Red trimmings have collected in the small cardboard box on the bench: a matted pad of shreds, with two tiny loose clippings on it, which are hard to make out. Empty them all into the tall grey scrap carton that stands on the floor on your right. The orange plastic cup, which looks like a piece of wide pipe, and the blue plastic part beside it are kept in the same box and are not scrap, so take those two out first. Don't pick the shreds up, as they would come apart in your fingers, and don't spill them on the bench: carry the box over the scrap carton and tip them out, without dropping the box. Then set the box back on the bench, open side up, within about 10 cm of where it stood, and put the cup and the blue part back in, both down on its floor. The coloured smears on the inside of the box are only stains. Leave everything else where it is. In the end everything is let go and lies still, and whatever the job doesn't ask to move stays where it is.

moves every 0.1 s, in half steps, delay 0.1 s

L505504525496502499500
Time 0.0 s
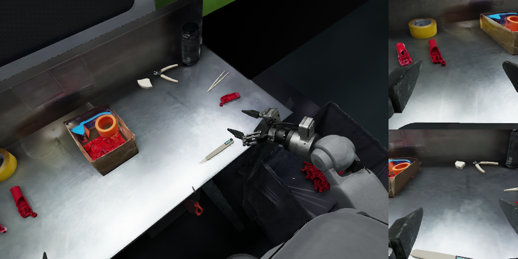C557 R534673373425531558561500579088e636678256 L399671272461529587591501541088e484678142

L511506550494502498500
L524504594490506497500e387494519
L531508621485510496500e338472525
L539512633484512497500
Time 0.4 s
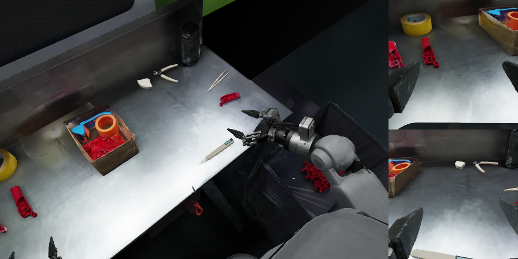C557 R534673373425531558561500579088e636678256 L400672284463535586592501540088e469677146

L533516630485510496500
L533520630483510496500e311418589
L527518628481510498500e331420615
L524516626481510498500
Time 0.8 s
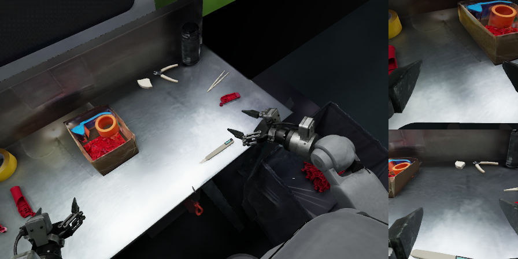C557 R534673373425531558561499579088e636678256 L408676310470546583594501534088e433665160

L523514630483508496500
L522510634484508497500
L522512631483508499500e429430656
L517512628483506499500
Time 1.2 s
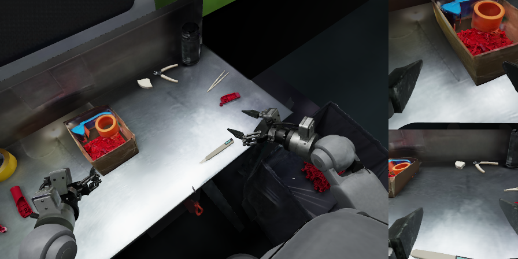C557 R534673373425531558561499579088e636678256 L414679336477557579596501527088e413654189

L514512628483506499500
L514514628484506497500e484422649
L508514626484504497500
L501510599486502499500
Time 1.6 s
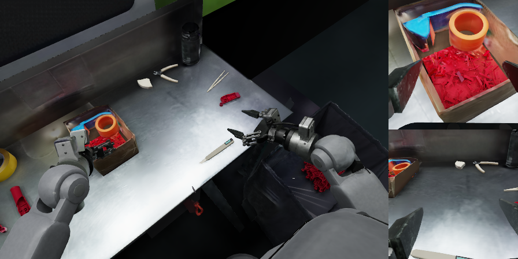C557 R534673373425531558561499579088e636678256 L420682362484566573598500522088e407641218

L500508575488502498500e512440587
L491504536e504460542
L487500513
L493502499
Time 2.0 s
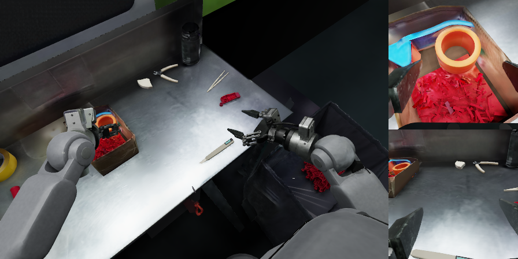C557 R534673373425531558561499579088e636678256 L422683374486571569598501520088e409632234

hold
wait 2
L497514510
L494528521
L492554535
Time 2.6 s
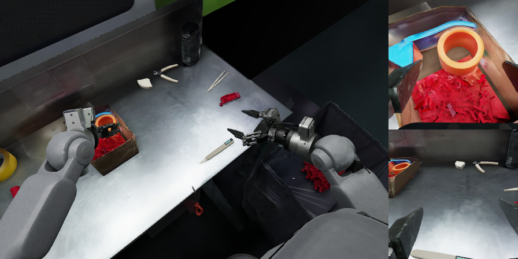C557 R534673373425531558561499579088e636678256 L421685376485571569598501520088e409632236

L489570545e517492545
L489572542e519484546
L482560537499496502500
L485536524
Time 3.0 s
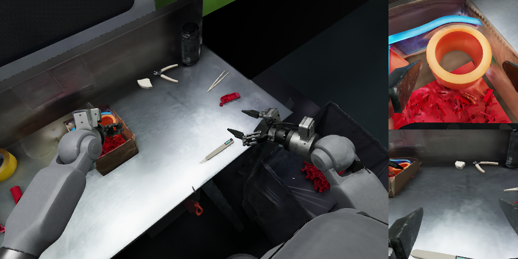C557 R534673373425531558561499579088e636678256 L420696384486571569598500520088e412631243

L493524512
L493510505499500502460e501470511
L497506503499500502460e500462510
L497500500500500503460
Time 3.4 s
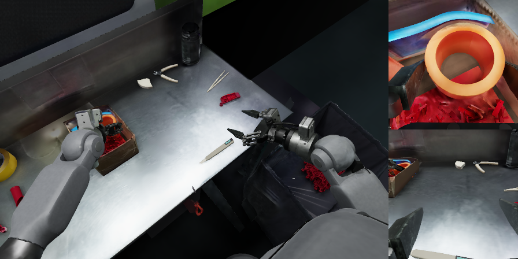C557 R534673373425531558561499579088e636678256 L419701387485571569598500521072e414630246

L497500500500500500460
L500502500500500500460
L500500500500500500460
hold
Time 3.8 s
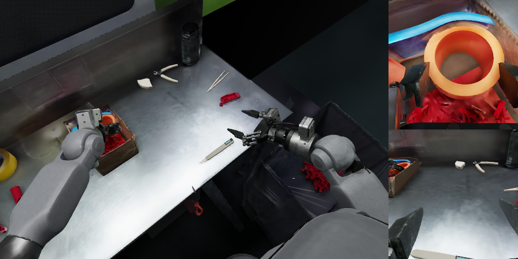C557 R534673373425531558561499579088e636678257 L419701387484571569598501521065e414628247

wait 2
R476502498498500499500 L500480500
R453504498497500495500 L500458500
R407502494495498493492e518492598 L499420502
R380500492494498492492e546452659 L500398500e492436494
R363508481493494486488 L489402488e487430481
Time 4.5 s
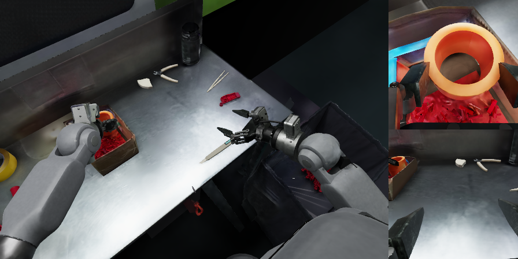C557 R524673374428535559564501577085e637677269 L419691386485572568598500522065e413624246

R363510481494494485492 L477418474500498503490
R362506483495494488490e453452709 L462454446499494502490
R365504488495496488493e417460696 L459470433502492501490
R367502492496496486491 L449488417500492500490e472470420
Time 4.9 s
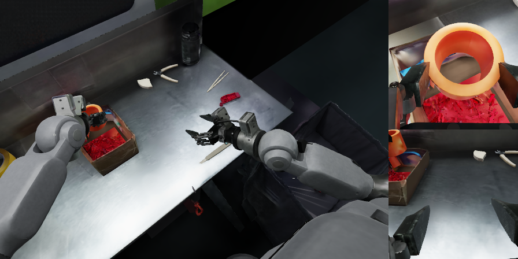C557 R498677371431546556563501577072e634668307 L412677379482571568597501525065e409614238

R363498494496496489494 L452494414501492498490e477468417
R359496493495496491491e349484627 L444496410500492500490
R359496493495498491493e345476608 L444502408499492502490
R363494497496498489490 L445500409500492500490
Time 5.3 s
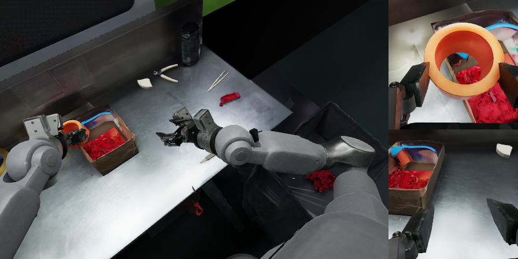C557 R473679370435555553563500577063e609665333 L400676361477571567595501531065e404610221

R363498494493498489493 L447500410500490500490
R366500496492500491491e346470547 L446500412500490500490
R368500498493500489493e353460535 L446500412500492500490e501490416
R369500499493500489491 L457500429500494500490e505486434
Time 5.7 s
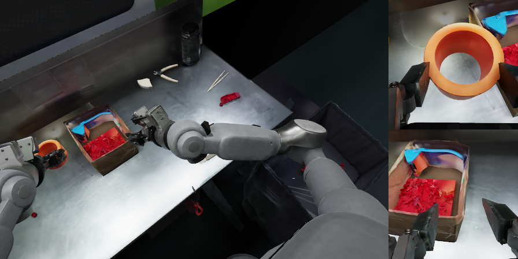C557 R448680369440563549563500578052e579661345 L388677343473571565592500538065e403610205

R369502496493500489493 L469498449499494502490
R372506496493502489491e362442501 L489498478
R372504499495502488493e364430495 L498500493
R398500502495502491493
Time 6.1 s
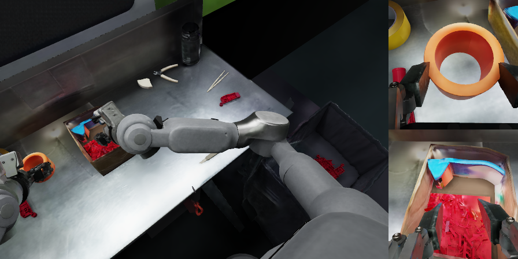C557 R422682367445570546563500577042e552653346 L383676334470571564591501541065e403608196

R425500500496500492500 Le503476503
R463502504e464466497 Le503476503
R487498503e489478504
R499496504
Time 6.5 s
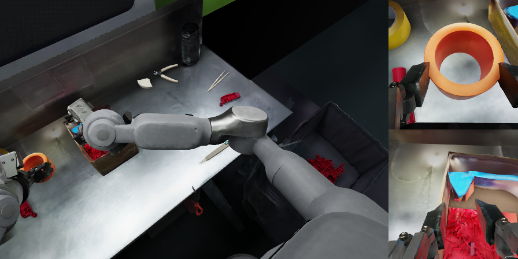C557 R410682367448573544563499577037e537645344 L383676334470571563591501542065e404606196

hold
hold
hold
hold
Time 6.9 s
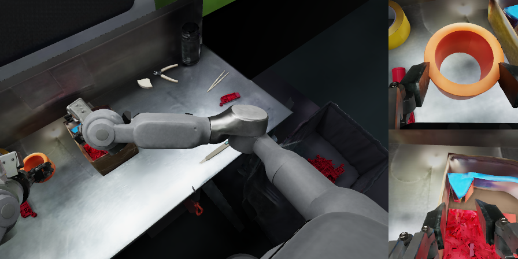C557 R409682367448573544563498577037e537644344 L383677334470571564591501541065e404605196

hold
R494514508500502500500
R487528515
R478548521500502500500e489484501
R474564525e483480499
R479556529
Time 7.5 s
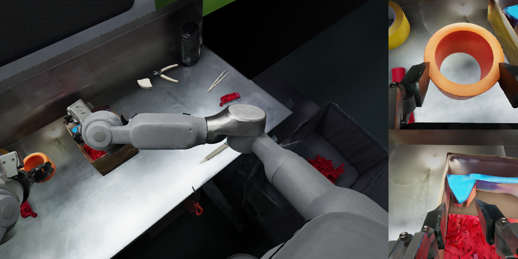C557 R406688370448573544564500577037e536643344 L383676334470571564591501541065e404605196

R481546526501504498500
R486528514
R492520504e491466505
R497510500500500500463e496456512
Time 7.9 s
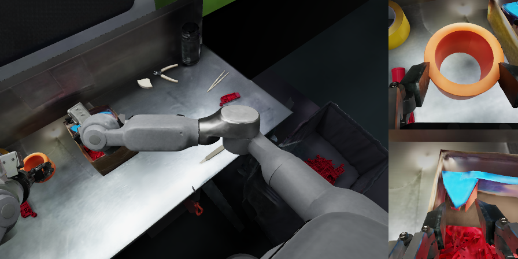C557 R402696374449573545566500575037e532642343 L383676334470571564591501541065e404605196

R501498508504498498463
R502498507503498500474
R500502500500500500493
hold
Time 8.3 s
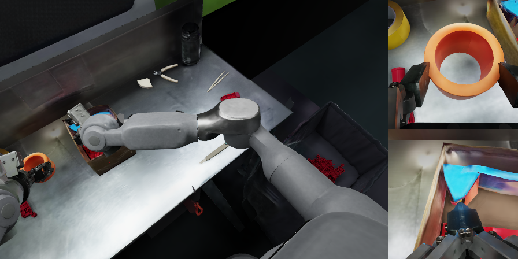C557 R402696375448573545565499576000e532637344 L383676334470571564591501541065e404605196

hold
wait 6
R504484495500496500500
R509468492502492501500
R514448501503480505514
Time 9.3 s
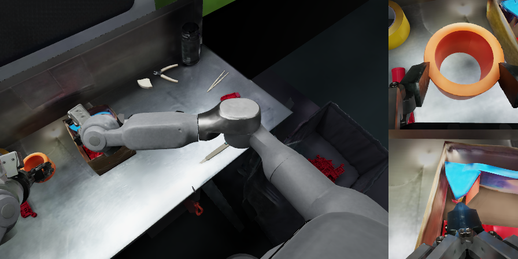C557 R403695374448573544564499577000e534636345 L383676334470571564591501541065e404605196

R518440507502470507506e564438542
R526452529504464508510e575428544
R527462540508460509506
R532484549506458508515
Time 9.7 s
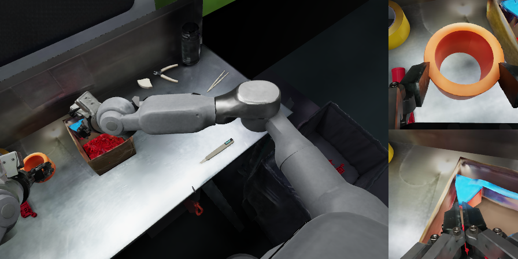C557 R405685374434569531544502590008e544627351 L383676334470571564591501541065e404605196

R529490550504456508512
R532492559505458509518e538454513
R532492562505458509512e521458506
R533494563506456508518
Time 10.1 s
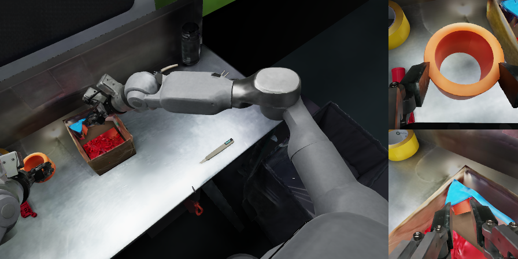C557 R408683380422562507511503599026e554621355 L383676334470571564591501541065e404605196

R529494565505458509512
R523496555505470507512
R516500541505480504507
R506504521502490501500
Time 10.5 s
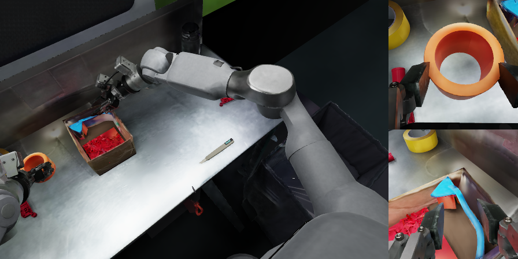C557 R413681389419557486483499599042e550619354 L383676334470571564591501541065e404605196

R504506514
R503504503
hold
hold
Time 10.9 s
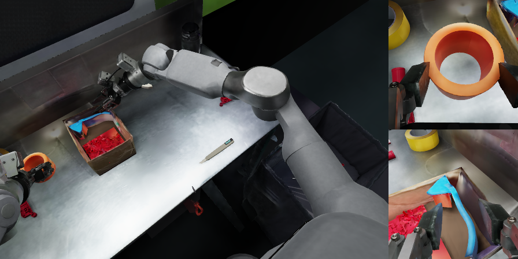C557 R414681391419557485481499598045e548620353 L383676334470571564591501541065e404605196

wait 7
R490514500
R481526498
R466546491
R459556490
R461556491
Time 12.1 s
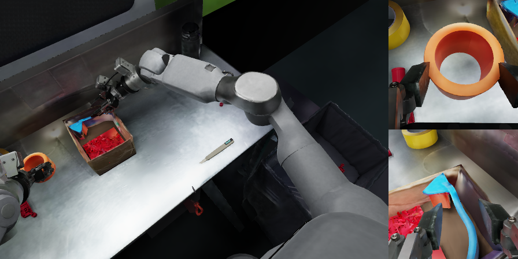C557 R410687391419557485481499598045e542623351 L383676334470571564591501541065e404605196

R468548495
R480530499
R489516501
R494506501500500500460
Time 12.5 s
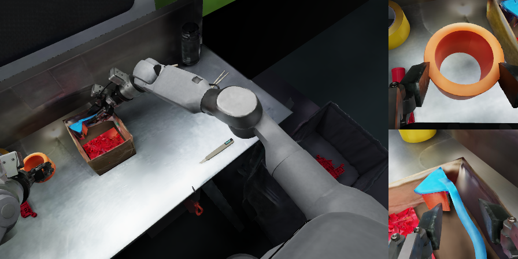C557 R405694389419557484480499598045e533629346 L383676334470571564591501541065e404605196

R496504499500500500460
R497504497500500500465
R497502497500500500484
R498502499500500500489
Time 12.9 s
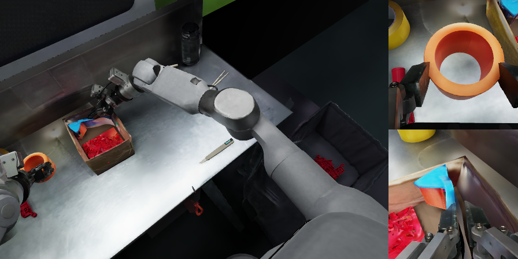C557 R404695390419557484481499598012e532630345 L383676334470571564591501541065e404605196

R498502499500500500489
R498502499500500500489
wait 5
R500480497
R501458498
R506416499
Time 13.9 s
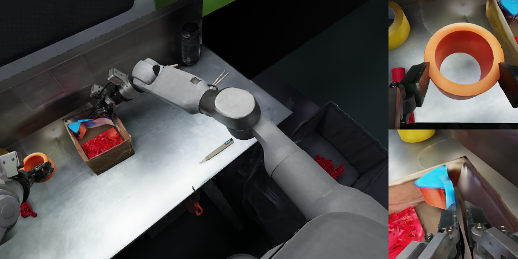C557 R404694389420558484481500598012e533628346 L383676334470571564591501541065e404605196

R506384505
R524386509502506504490
R542406511502510504490e593456537
R575442515500514503490e623478539
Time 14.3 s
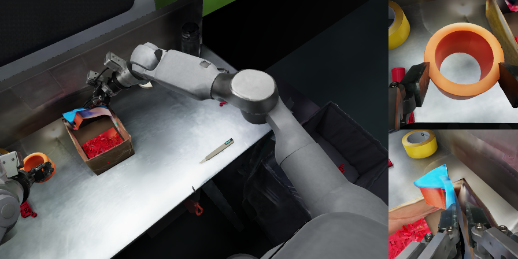C557 R408678390419558487484499599012e543619351 L383676334470571564591501541065e404605196

R589458518500520503490
R606476519499522502490
R610480517499522502490
R612486521500524503490
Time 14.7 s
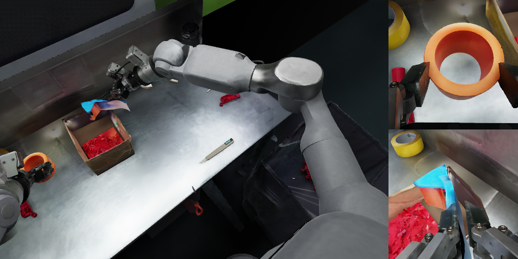C557 R423673394418558498497499600012e565616357 L383676334470571564591501541065e404605196

R612486521500524503490
R613488520499524502490
R614492521499526502490
R604500518499524502490
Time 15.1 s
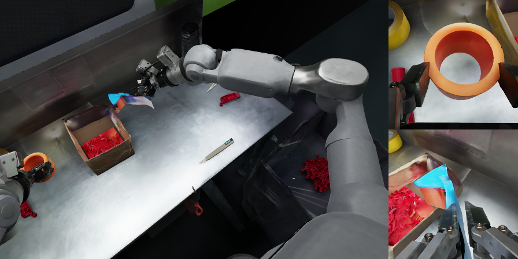C557 R449672401420557515518499598012e592616355 L383676334470571564591501541065e404605196

R595510516500520500490
R571536511500514500490
R551554511499510502490
R527578502
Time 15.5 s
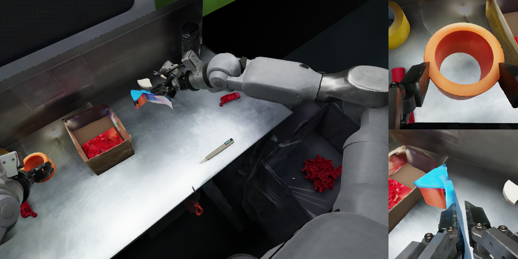C557 R465676404422557525530499595012e606618351 L383676334470571564591501541065e404605196

R514586501
R506578499e494536501
R503566500e493536499
R499534502
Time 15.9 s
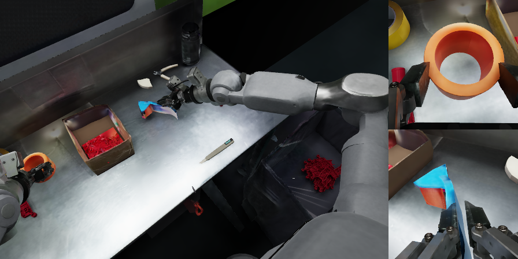C557 R468692404423558526531499595012e607623351 L383676334470571564591501541065e404605196

R499516502
R497502503502502501533
R499502502502502501533
R498498499500500500527
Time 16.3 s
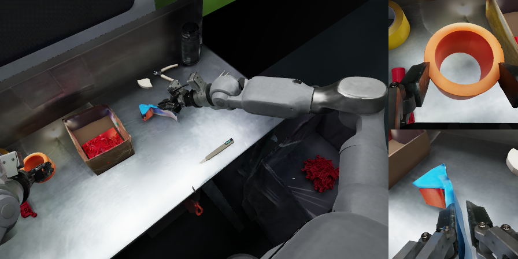C557 R468696405423557527532499595024e606626351 L383676334470571564591501541065e404605196

R498496499500500500510
R499494502
R499492502
R499492502
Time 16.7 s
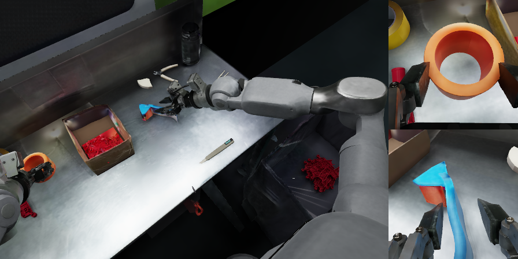C557 R468697404423557527532499595043e606626351 L383676334470571564591501541065e404605196

R499492502
R499492502
R499492502
R499494504
R500496503
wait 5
R503478500
R507456498
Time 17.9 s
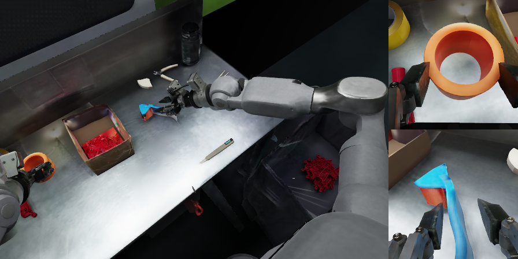C557 R468696404423557527532499595043e607626351 L383676334470571564591501541065e404605196

R498438490499506502500
R488436477496514502500
R467452455490520502500
R456468446489524504500
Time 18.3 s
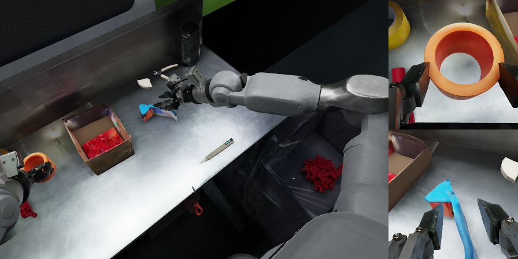C557 R467685402425558532541502591043e608624351 L383676334470571564591501541065e404605196

R442488435487528503500
R438500431486530501500
R433504424486530501495
R433502427486530501495
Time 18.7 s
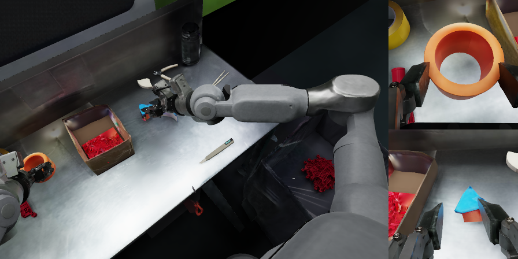C557 R458682393434560544561510578042e598626353 L383676334470571564591501541065e404605196

R433502427485530503494e399544513
R433500430485532503500e392548505
R446504440487524503500
R457504455492514504500
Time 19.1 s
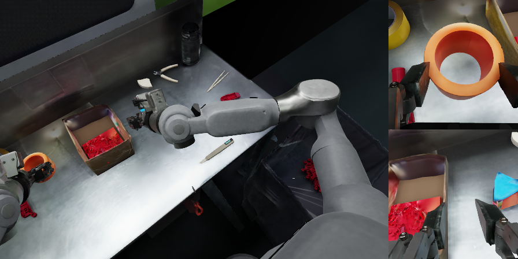C557 R448682383444564552577517562037e581632356 L383676334470571564591501541065e404605196

R481504482496508502500
R492506491
R498504499
R498504499
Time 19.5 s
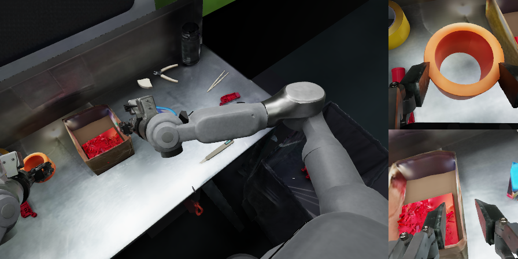C557 R443682377446565554580520556037e573635356 L383676334470571564591501541065e404605196

R498504499
R498504499
R500504497
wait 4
R492514506
R484528513
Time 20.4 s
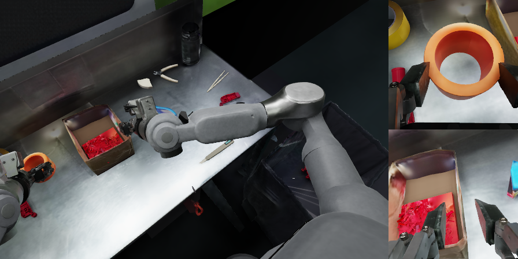C557 R443683377446565554580520556037e573635356 L383676334470571564591501541065e404605196

R478550521
R473562527
R476560527500498497500
R480552525
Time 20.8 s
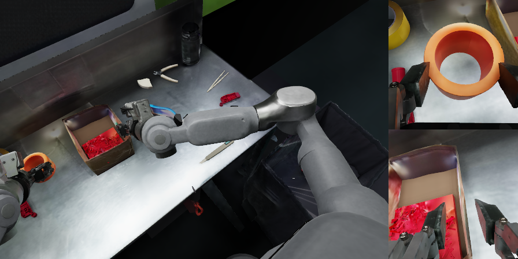C557 R438690380445565554580521556037e569638355 L383676334470571564591501541065e404605196

R489532517e488522493
R495520509e492520494
R497508503497502500463
R497502503500500500463
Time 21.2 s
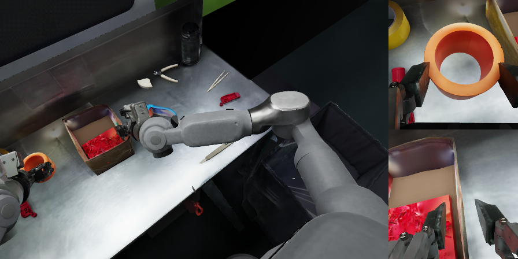C557 R435697384446565553580520557031e567641354 L383676334470571564591501541065e404605196

R499500502500500500474
R500502500500500500493
hold
hold
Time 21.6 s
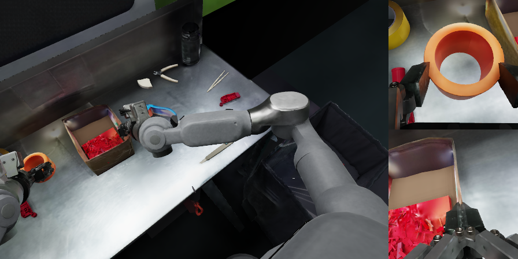C557 R435697384446565553580520556003e567641354 L383676334470571564591501541065e404605196

R505480497
R511460493
R519422490
R526394490
R539394493e541480507
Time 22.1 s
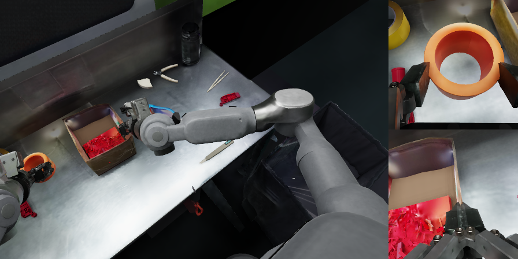C557 R439690381447567552580520556003e570639354 L383676334470571564591501541065e404605196

R552408496e550486505
R577440501
R591458505502502501498
R611474516
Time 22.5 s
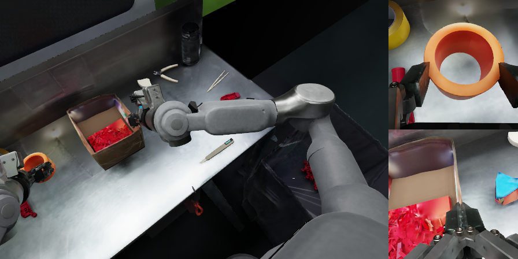C557 R451675380446566553580520556003e581635355 L383676334470571564591501541065e404605196

R619488515503502500498
R628498517503504497498
R628498514e624490459
R627496516e625486448
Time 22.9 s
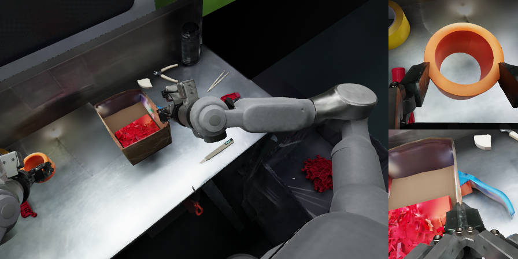C557 R474674383448566554581519555003e604632350 L383676334470571564591501541065e404605196

R630498518501504498498
R630498518
R628496517501504498498
R633498518
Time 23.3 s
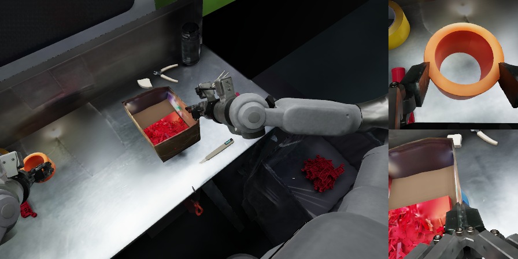C557 R498674386449566555582519554003e628626338 L383676334470571564591501541065e404605196

R633498518501506498498
R634500519503506497498
R633502518501504496498
R635504518501504496498
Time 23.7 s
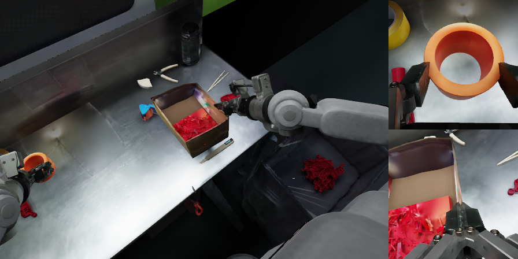C557 R523673388450566556583518553003e646612319 L383676334470571564591501541065e404605196

R637502519503506497498e541406389
R638504520501506496498e528404393
R640504521499506494498
R640502521501508496498
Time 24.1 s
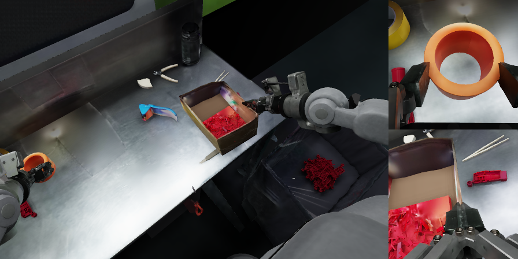C557 R547674391451566557583517552003e655597298 L383676334470571564591501541065e404605196

R640504519501508496498
R637502519500506497498
R637502522501506498498e492450444
R640500521503508497498e488454454
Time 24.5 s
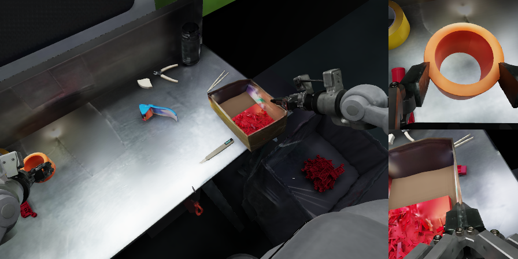C557 R572674394453566558585516551003e656587283 L383676334470571564591501541065e404605196

R641504517501506496498
R638502517500506497498
R638502520500506497498
R638500520501506498498
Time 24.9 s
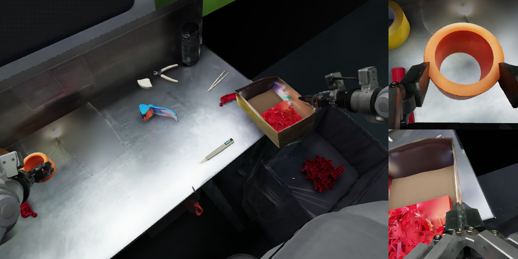C557 R597674397455567559586515549003e654581276 L383676334470571564591501541065e404605196

R638500520501506498498
R640500519501508496498e493490505
R637498519503506497498e496492512
R637500516500506497498
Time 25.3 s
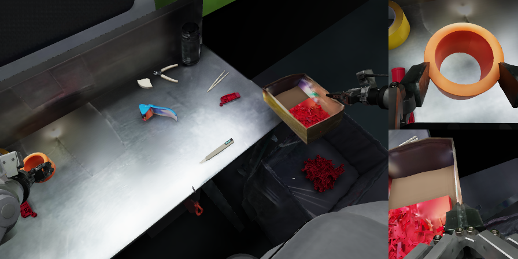C557 R619674400456567560587514547003e654580275 L383676334470571564591501541065e404605196

R638504517500506497498
R609500515
R585500513
R542498509
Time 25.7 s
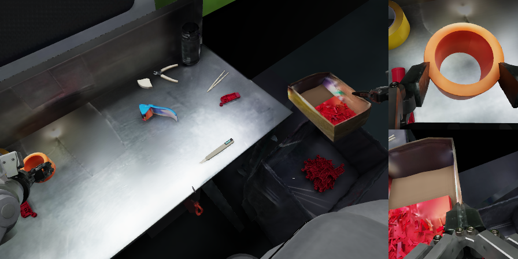C557 R645675402459567561588513546003e654581279 L383676334470571564591501541065e404605196

R518498507
hold
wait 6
R503500497502502488498
R507502495502502481498
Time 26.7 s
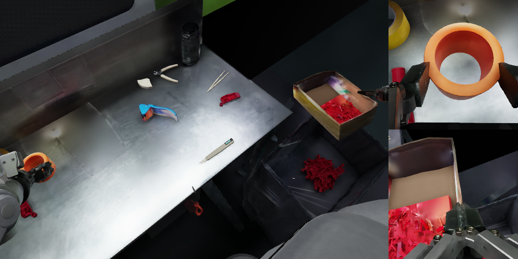C557 R649675403460568562589511545003e654582280 L383676334470571564591501541065e404605196

R507502488503502468498
R513504487504504457498
R507502485504504454498
R504504483503502456498
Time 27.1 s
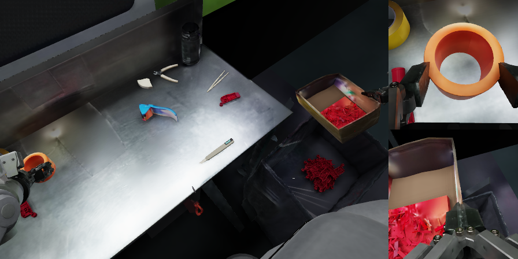C557 R653675402480573566590487541003e651575276 L383676334470571564591501541065e404605196

R505504481501502454498
R507506482502504453498
R507506482504504454498
R505508481503502456498
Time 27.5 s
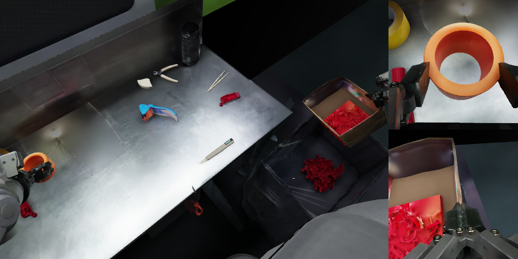C557 R656676400508573568582456537003e647568275 L383676334470571564591501541065e404605196

R507508482501502454498
R505508484501502454498
R497512485498502455498
R494514485498502455498
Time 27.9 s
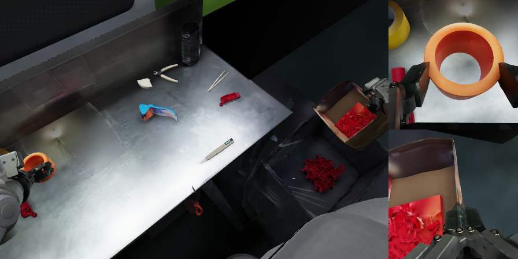C557 R659676398533564569564431533003e644565280 L383676334470571564591501541065e404605196

R488514490497500453498e481500580
R485516490494500454498e475502593
R483516489491500454498
R483516489491500454498
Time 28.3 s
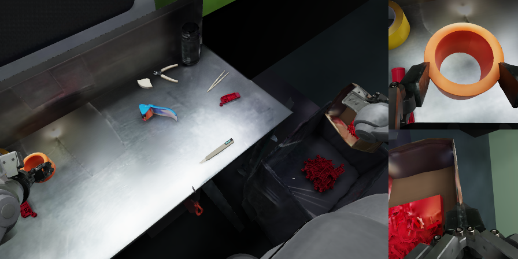C557 R659676396552552568542415532003e642566293 L383676334470571564591501541065e404605196

R482516493493500455498e484544595
R481518495493500455498e456534617
R485516493492500452498
R488516493491498451498
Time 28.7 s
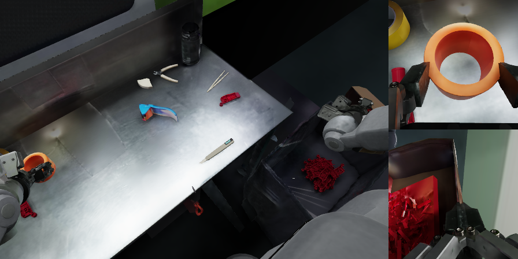C557 R657677394570532564510407535003e636574314 L383676334470571564591501541065e404605196

R488518493491498451498e390540635
R489518494491500451498e296536664
R488512496490500446498e206560673
R478512498489498437498e171610660
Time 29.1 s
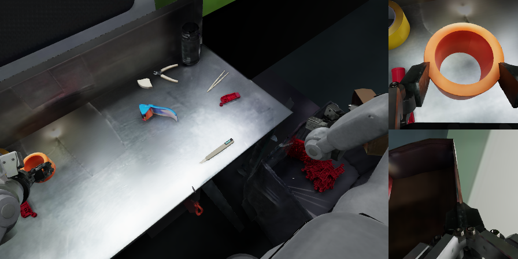C557 R657678392578515561487409538003e615580336 L383676334470571564591501541065e404605196

R467522499487496430498e175666629
R458534497486494429498e203710588
R460538498487492440498e276700547
R467536499488492454498e351666512
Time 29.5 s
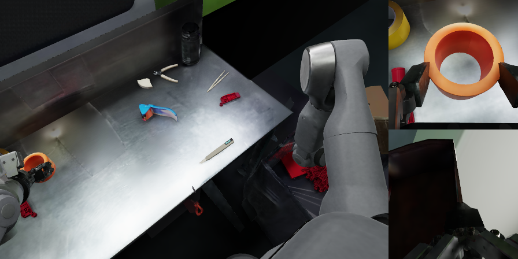C557 R656677391581489558459420543003e574595354 L383676334470571564591501541065e404605196

R483522502493494477498
R496504505496496492498
hold
hold
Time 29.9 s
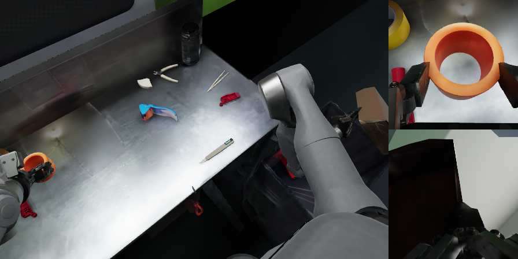C557 R652681392577481561446428544003e558613356 L383676334470571564591501541065e404605196

R501496498
hold
hold
hold
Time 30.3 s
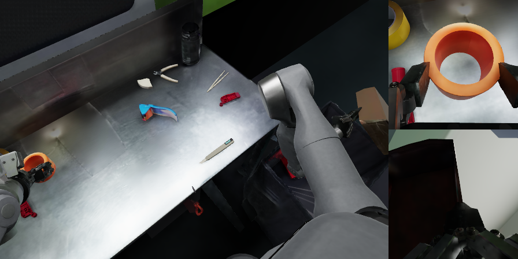C557 R652681391576480562446429544003e558612356 L383676334470571564591501541065e404605196

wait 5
R502500501503500513498
R505498504503500525498
R510490503506500543498e487410487
R515486504507500558498e495382478
R511478509508498560498
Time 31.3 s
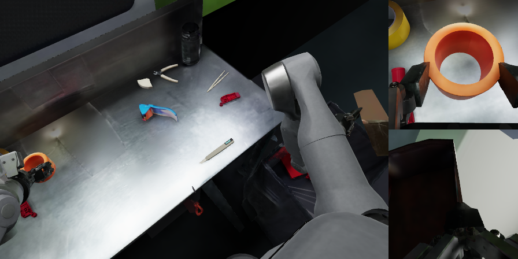C557 R654682392578498563464417543003e559601354 L383676334470571564591501541065e404605196

R515476504509500562498
R517478501509500562498
R519478502509502562498
R519478502509502562498
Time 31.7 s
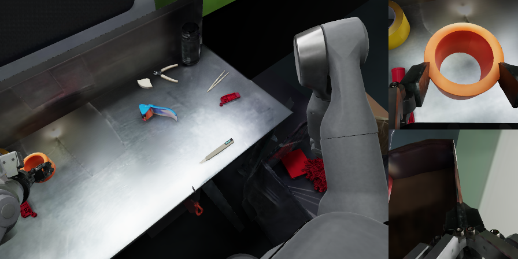C557 R655681395570529565502408539003e567575346 L383676334470571564591501541065e404605196

R519478505509500562498
R519478505508502560498
R519476505508502560498e595424415
R509474515509500562498e601436412
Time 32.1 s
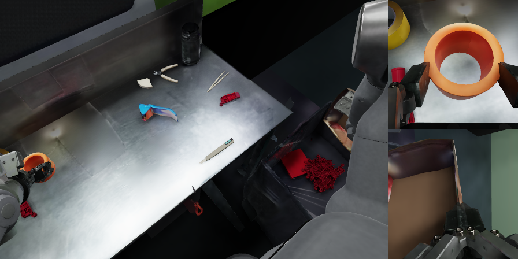C557 R656680395550555567541417537003e581556332 L383676334470571564591501541065e404605196

R506476515508500560498
R496476517505500561498
R490476518503500562498
R484474523502498561498
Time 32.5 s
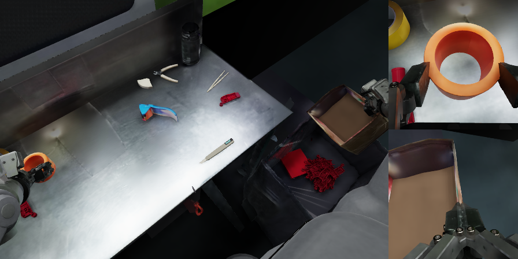C557 R655678396526570567570439537003e597547318 L383676334470571564591501541065e404605196

R484476523502496561498
R481476523500496560498e605528444
R479478522500498560498
R459480521501498552498
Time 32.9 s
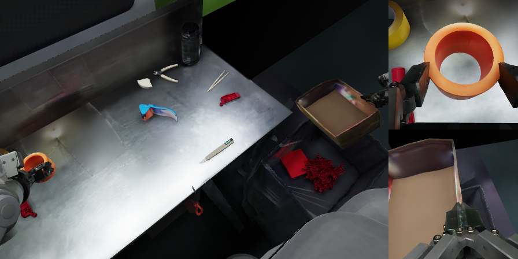C557 R649675398487575565589480541003e617549305 L383676334470571564591501541065e404605196

R447486514500498544498
R420490507500498531498
R403494501501500521498
R374496496500498516498
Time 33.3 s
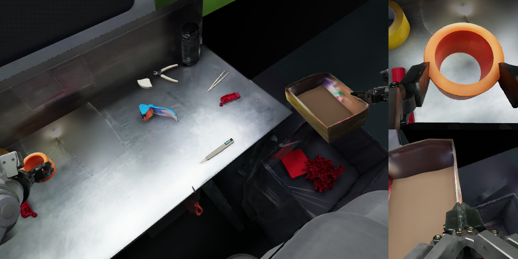C557 R638673400468569564591504541003e626554301 L383676334470571564591501541065e404605196

R365496491501498508498
R358498487501498506498
R355500485498498506498
R353500484498498506498
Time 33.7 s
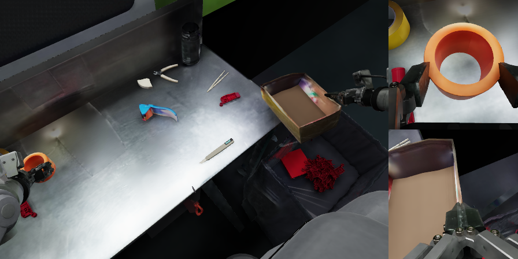C557 R613673398465568565591509540003e622549298 L383676334470571564591501541065e404605196

R353500484e492490488
R353502484501498506498e498496493
R349496485501498508498
R352496485499496507498
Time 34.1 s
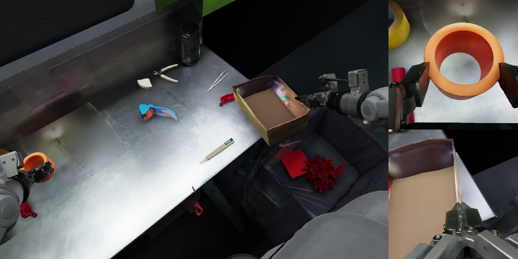C557 R591674396465568565592511539003e620547297 L383676334470571564591501541065e404605196

R355500482498496506498
R355502482498496506498
R352502479498496506498
R350500478501496506498e509532552
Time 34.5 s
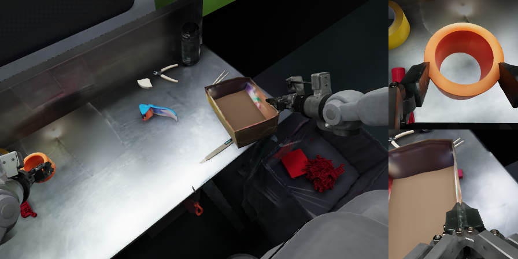C557 R561674394463567564592514538003e618548302 L383676334470571564591501541065e404605196

R351498477501496506498e511542563
R348496474499498507498
R350496475501498506498
R351498471499496504498e474556592
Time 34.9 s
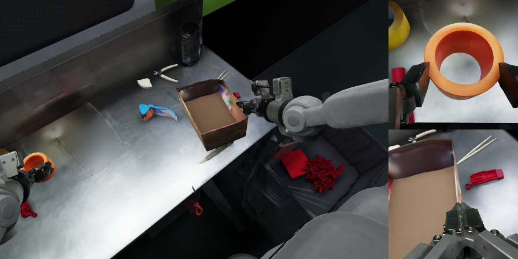C557 R535674390463566565592515536003e617555315 L383676334470571564591501541065e404605196

R353500471497496503498e461560595
R351496474498498506498
R353496475499498507498
R354498474e398538574
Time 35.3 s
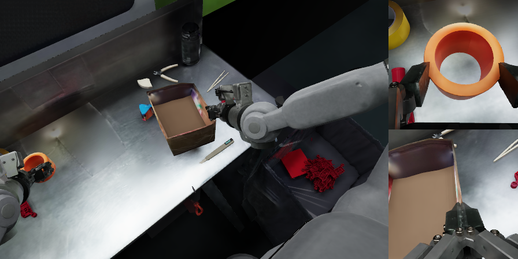C557 R509674386463566565592517536003e606564331 L383676334470571564591501541065e404605196

R358498475500498503498e397548569
R354498474
R355498475499500504498
R357496476e384544537
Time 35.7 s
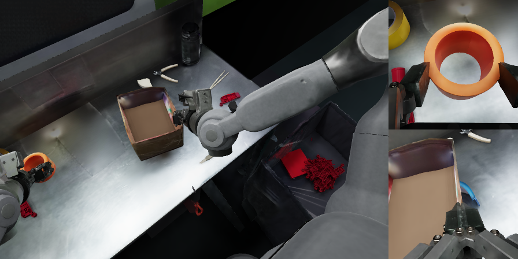C557 R483674381462566565592518535003e584569342 L383676334470571564591501541065e404605196

R358494477499500504498e394560535
R365508475498502506498
R376514478
R399534485e415570516
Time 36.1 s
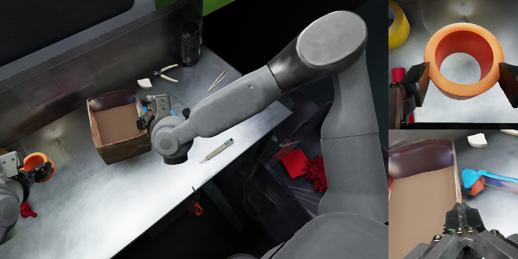C557 R457675377462565565592519534003e563578347 L383676334470571564591501541065e404605196

R418546493e437588523
R448574494495502503498
R463578495
R480574502
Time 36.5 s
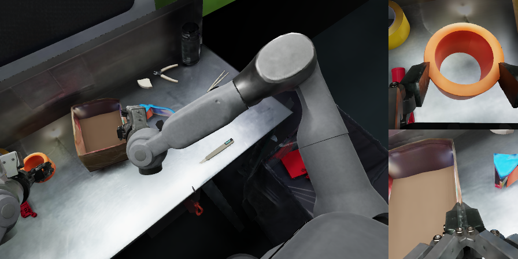C557 R443685376461565565592520534003e549591350 L383676334470571564591501541065e404605196

R489568504e492582516
R496544505e506574518
R501530498
R497506500499502502534
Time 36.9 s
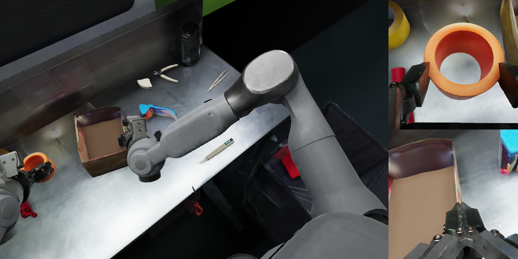C557 R441696376461565566592520534003e547602352 L383676334470571564591501541065e404605196

R498504499500502500534
R498502499500500500527e506516505
R499500502499500502510e509516505
hold
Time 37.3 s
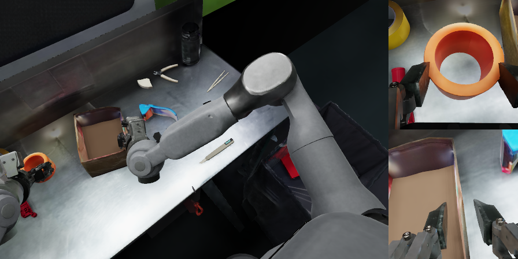C557 R441697376462565566592520534034e547604352 L383676334470571564591501541065e404605196

hold
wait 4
R505476497
R514452493
R527432504503488500500
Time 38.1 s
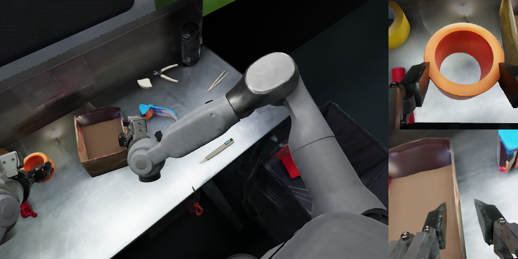C557 R442695376462566565592521533035e550604353 L383676334470571564591501541065e404605196

R539430516508478499500
R558450537511470499500
R564470542513460497500e637484509
R577488558514458496500e651496502
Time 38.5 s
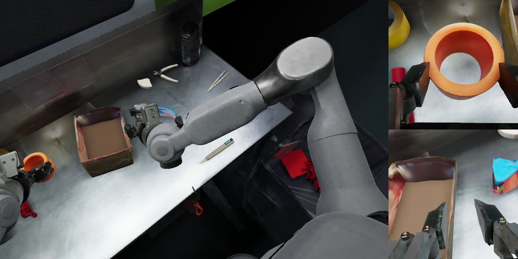C557 R448684378452563561586519548035e563597354 L383676334470571564591501541065e404605196

R578496559514456496500
R579500562512456495500
R581498566512456495500
R580494570515458494500
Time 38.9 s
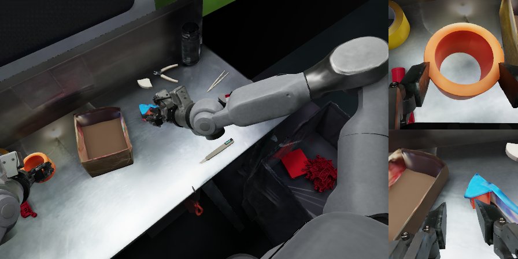C557 R462683388432559545560509579035e594597353 L383676334470571564591501541065e404605196

R580496573517460495500
R563496559513468497500
R551498552507478498500
R526496529504490498500
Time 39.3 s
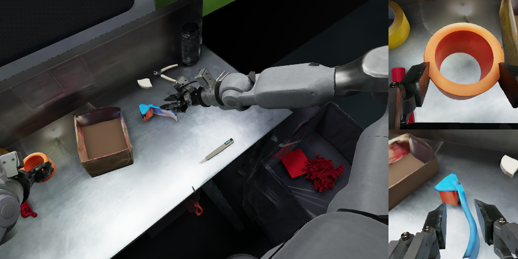C557 R474683397424557530538501593035e608598348 L383676334470571564591501541065e404605196

R513498519
hold
hold
hold
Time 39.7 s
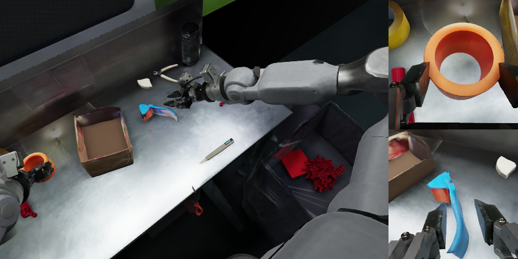C557 R477683401423557528534499594035e609598348 L383676334470571564591501541065e404605196

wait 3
R492510504
R482522506
R470544509
R460556511500498500500
R461558510
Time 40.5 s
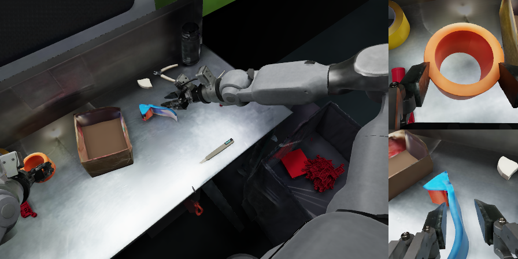C557 R473687403423557528533498594035e604599350 L383676334470571564591501541065e404605196

R467554509
R478534505
R487520503
R493506502499500502464
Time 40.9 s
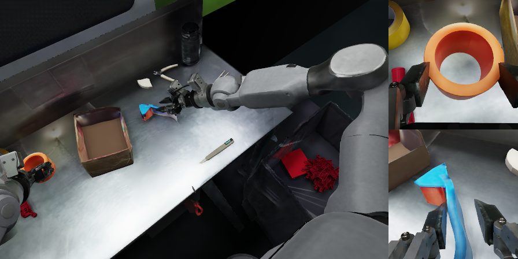C557 R468695404423557528533498594035e596601353 L383676334470571564591501541065e404605196

R496504499499500502464
R496502499500500500474
R496502499500500500489
R497502497500500500489
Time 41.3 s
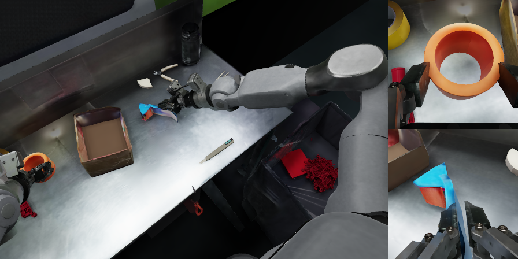C557 R467696405423557528533498594012e595602353 L383676334470571564591501541065e404605196

R498502499500500500489
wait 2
R498478499
R498454499
R494414501
R492386501500498503490
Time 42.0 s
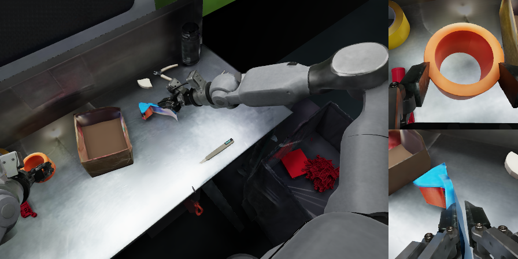C557 R468691404424558528533498594012e596599353 L383676334470571564591501541065e404605196

R470388496500492503490
R452406492502488504490
R424442482502478504490
R407466475500472503490
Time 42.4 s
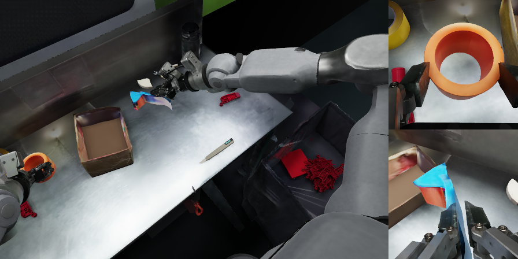C557 R462674402421557522526499597012e596594351 L383676334470571564591501541065e404605196

R394488475503470500490
R387498474503468500490
R381500472500466500490e381526513
R382502474500468500490e376536507
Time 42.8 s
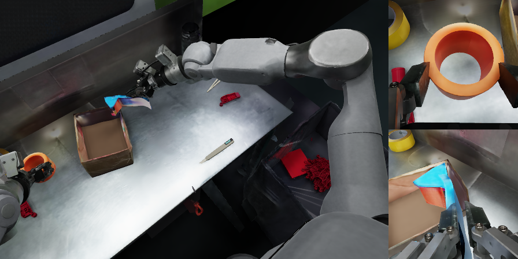C557 R441671396418557503503499600012e577593354 L383676334470571564591501541065e404605196

R382500476502468501490
R382500474502468501490
R405500484502476501490
R426502489502482501490
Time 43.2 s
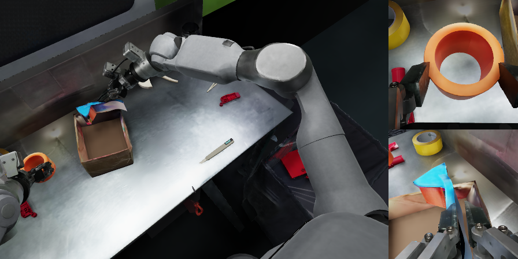C557 R419671389420557484480499598012e552601353 L383676334470571564591501541065e404605196

R463502501502492501490
R483502505
R499500504
hold
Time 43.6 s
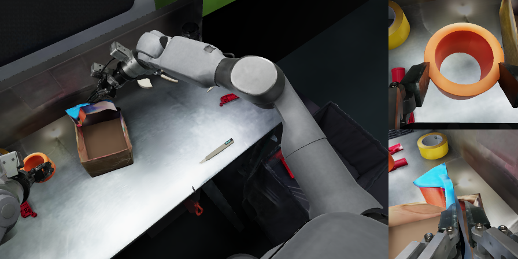C557 R412671389420557480474498597012e541606350 L383676334470571564591501541065e404605196

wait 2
R498514499
R498530499
R500562500
R499582502500502500490
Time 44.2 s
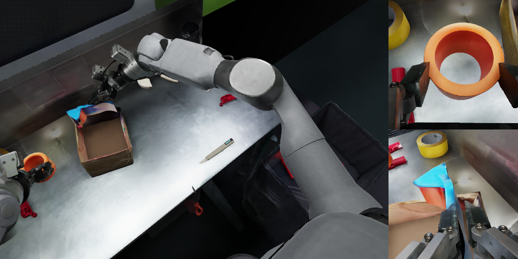C557 R412674389420557480474498597012e540608350 L383676334470571564591501541065e404605196

R502588501
R503580500
R500562503500502497490
R502550501
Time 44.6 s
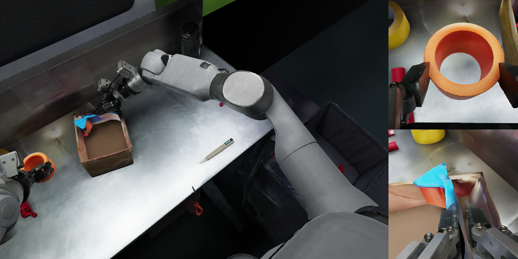C557 R412689389420557481475498597012e538616350 L383676334470571564591501541065e404605196

R500530500
R502518501
R499508502500500500526
R499504502500500500526
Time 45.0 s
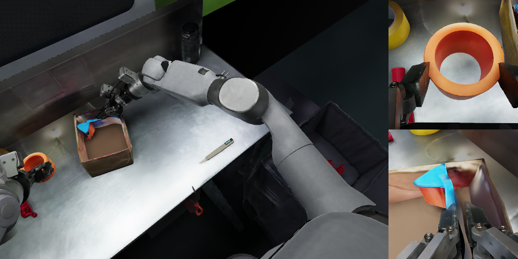C557 R412694389420557481476498597012e537620349 L383676334470571564591501541065e404605196

R500502500500500500523
R498502499500500500508
R500502500
hold
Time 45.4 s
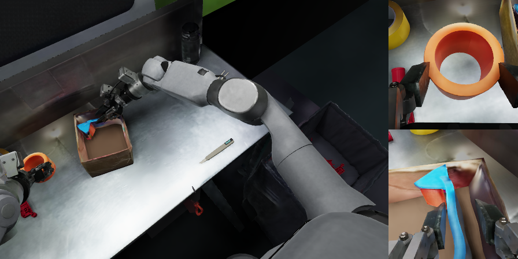C557 R412695389420557481476498597037e537620349 L383676334470571564591501541065e404605197

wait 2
R507478501 L511500509
R512456502 L522500518500502500490
R538432513502508501500 L543500533501504498490
R563426518502518501500 L554500541501504498490
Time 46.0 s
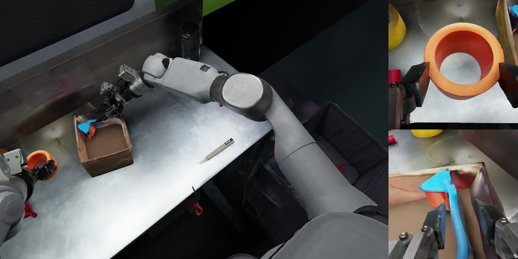C557 R414690390420557482477498597037e541616350 L386676337471571564591501541065e404605199

R594438518499526502500 L564500548
R604452512499528502500 L564500548500504500490
R618470511497532500500 L563502546500506500490e504486552
R620474511496536502500 L560502547e505486553
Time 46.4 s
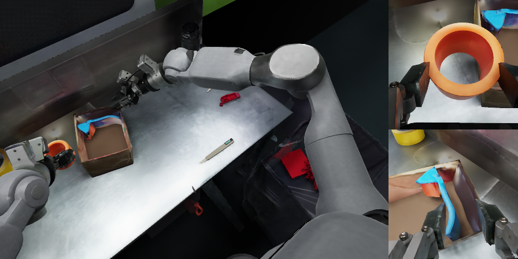C557 R432680395418557499497497600037e566602355 L398676346473571565592500538065e404604209

R622476512497536503500e648486489 L556500546499504502490
R622478512499536502500e640496480 L557498547
R619476512499536502500 L556498546502504501490
R616472512497536503500 L557500547
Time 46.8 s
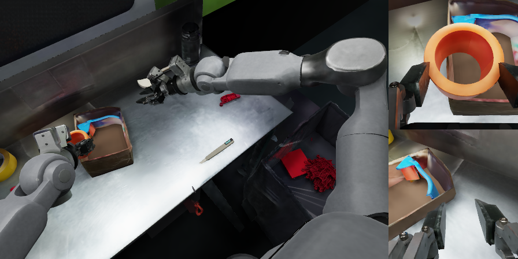C557 R456677400420556521524497597037e593598353 L410676355474571566593501536065e405602220

R593480509497528503500 L556500546501504498490
R567486506499522502500 L557500547
R533492501500510500500 L541500536
R509494495 L531500528500502500490
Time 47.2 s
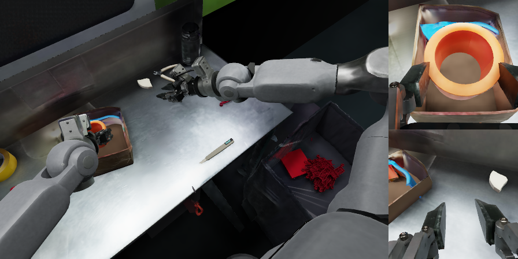C557 R472674403425556535542498591037e609599348 L421676363476571567594500533065e407602229

R501496498 L511500514
L502500504
hold
hold
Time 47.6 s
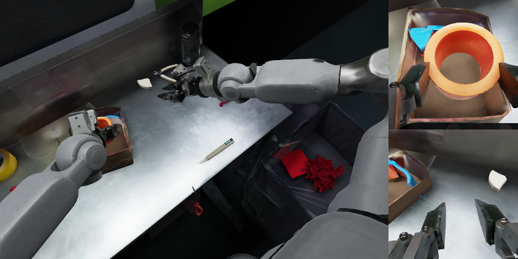C557 R473673402425556536542499591037e610599348 L425676367477571567595501532065e409602234

L491514511
L485526521
L479552532
L474570535
L477582525
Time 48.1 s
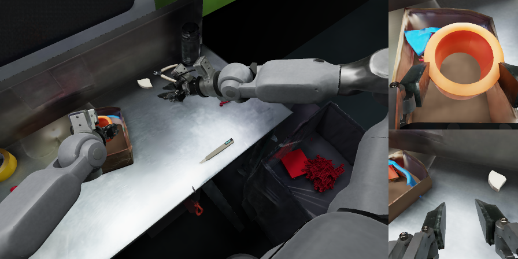C557 R473673403425556536542498591037e611599348 L423682372477570567595500532065e410605238

L480578518
L490568510
L492558504e501546506
L496536499e498534499
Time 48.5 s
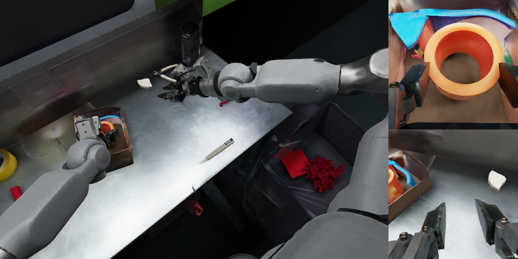C557 R473673403425556536542498591037e611599348 L420696375477570567595501532065e411612242

L498520499
L496504502502500501523
L496502502502500501523
L500504500500500500521
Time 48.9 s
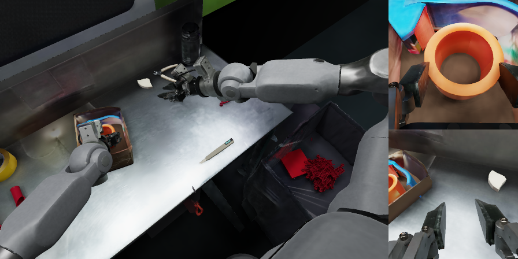C557 R473673403425556536542498591037e611599348 L420700375477570567595501532073e411616242

L498504499500500500508
hold
hold
hold
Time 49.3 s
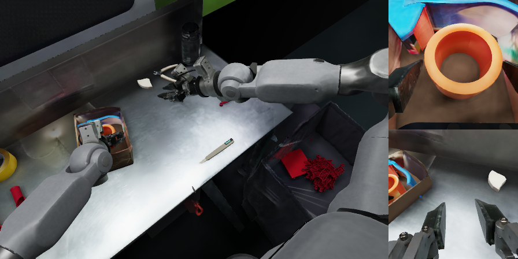C557 R473673403425556536542498591037e611599348 L420700375477570567595501532087e411616242

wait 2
L500480497
L501458496
L502420481
L505398468
L505394450
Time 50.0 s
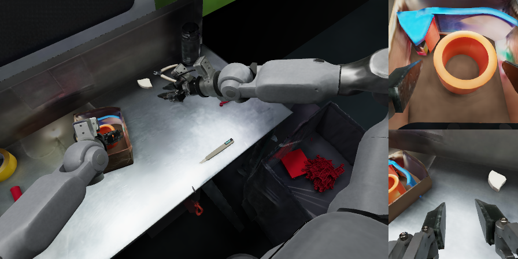C557 R473673403425556536542498591037e611599348 L419691372476571567594501533087e409612238

L509400438e480468427
L508428442e485478436
L511448458
L509474476
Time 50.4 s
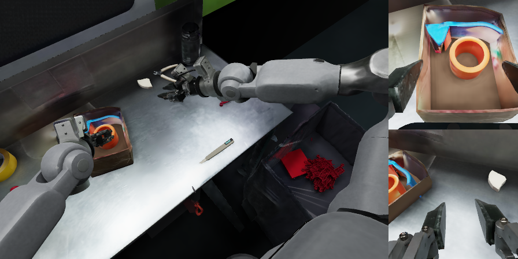C557 R473673403425556536542498591037e611599348 L419675361476570567594501533087e406606226

L504488493
L504496501
hold
hold
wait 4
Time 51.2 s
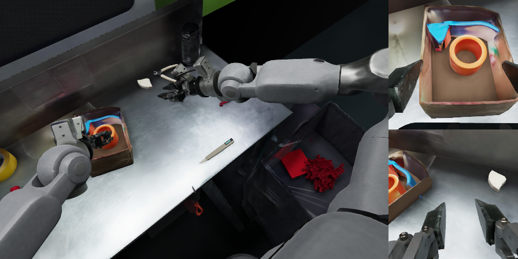C557 R473673403425556536542498591037e611599348 L420673359477570567595501532087e405604224

hold
hold
hold
hold
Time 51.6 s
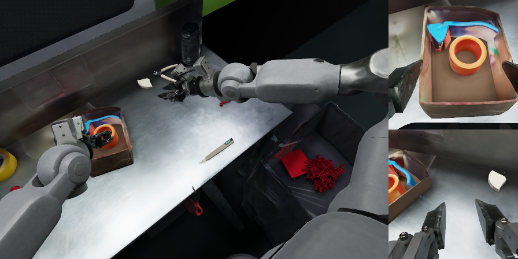C557 R473673403425556536542498591037e611599348 L420672359477570567595501532087e405604224

hold
hold
hold
hold
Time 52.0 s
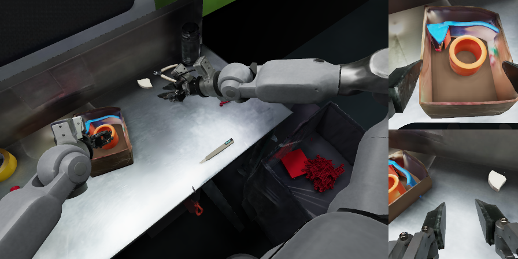C557 R473673403425556536542498591037e611599348 L420672359477570567595501532087e405604224

hold
hold
hold
hold
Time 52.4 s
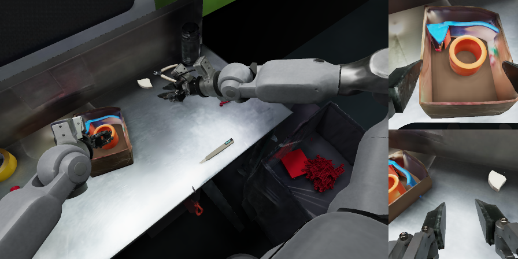C557 R473673403425556536542498591037e611599348 L420672359477570567595501532087e405604224

done
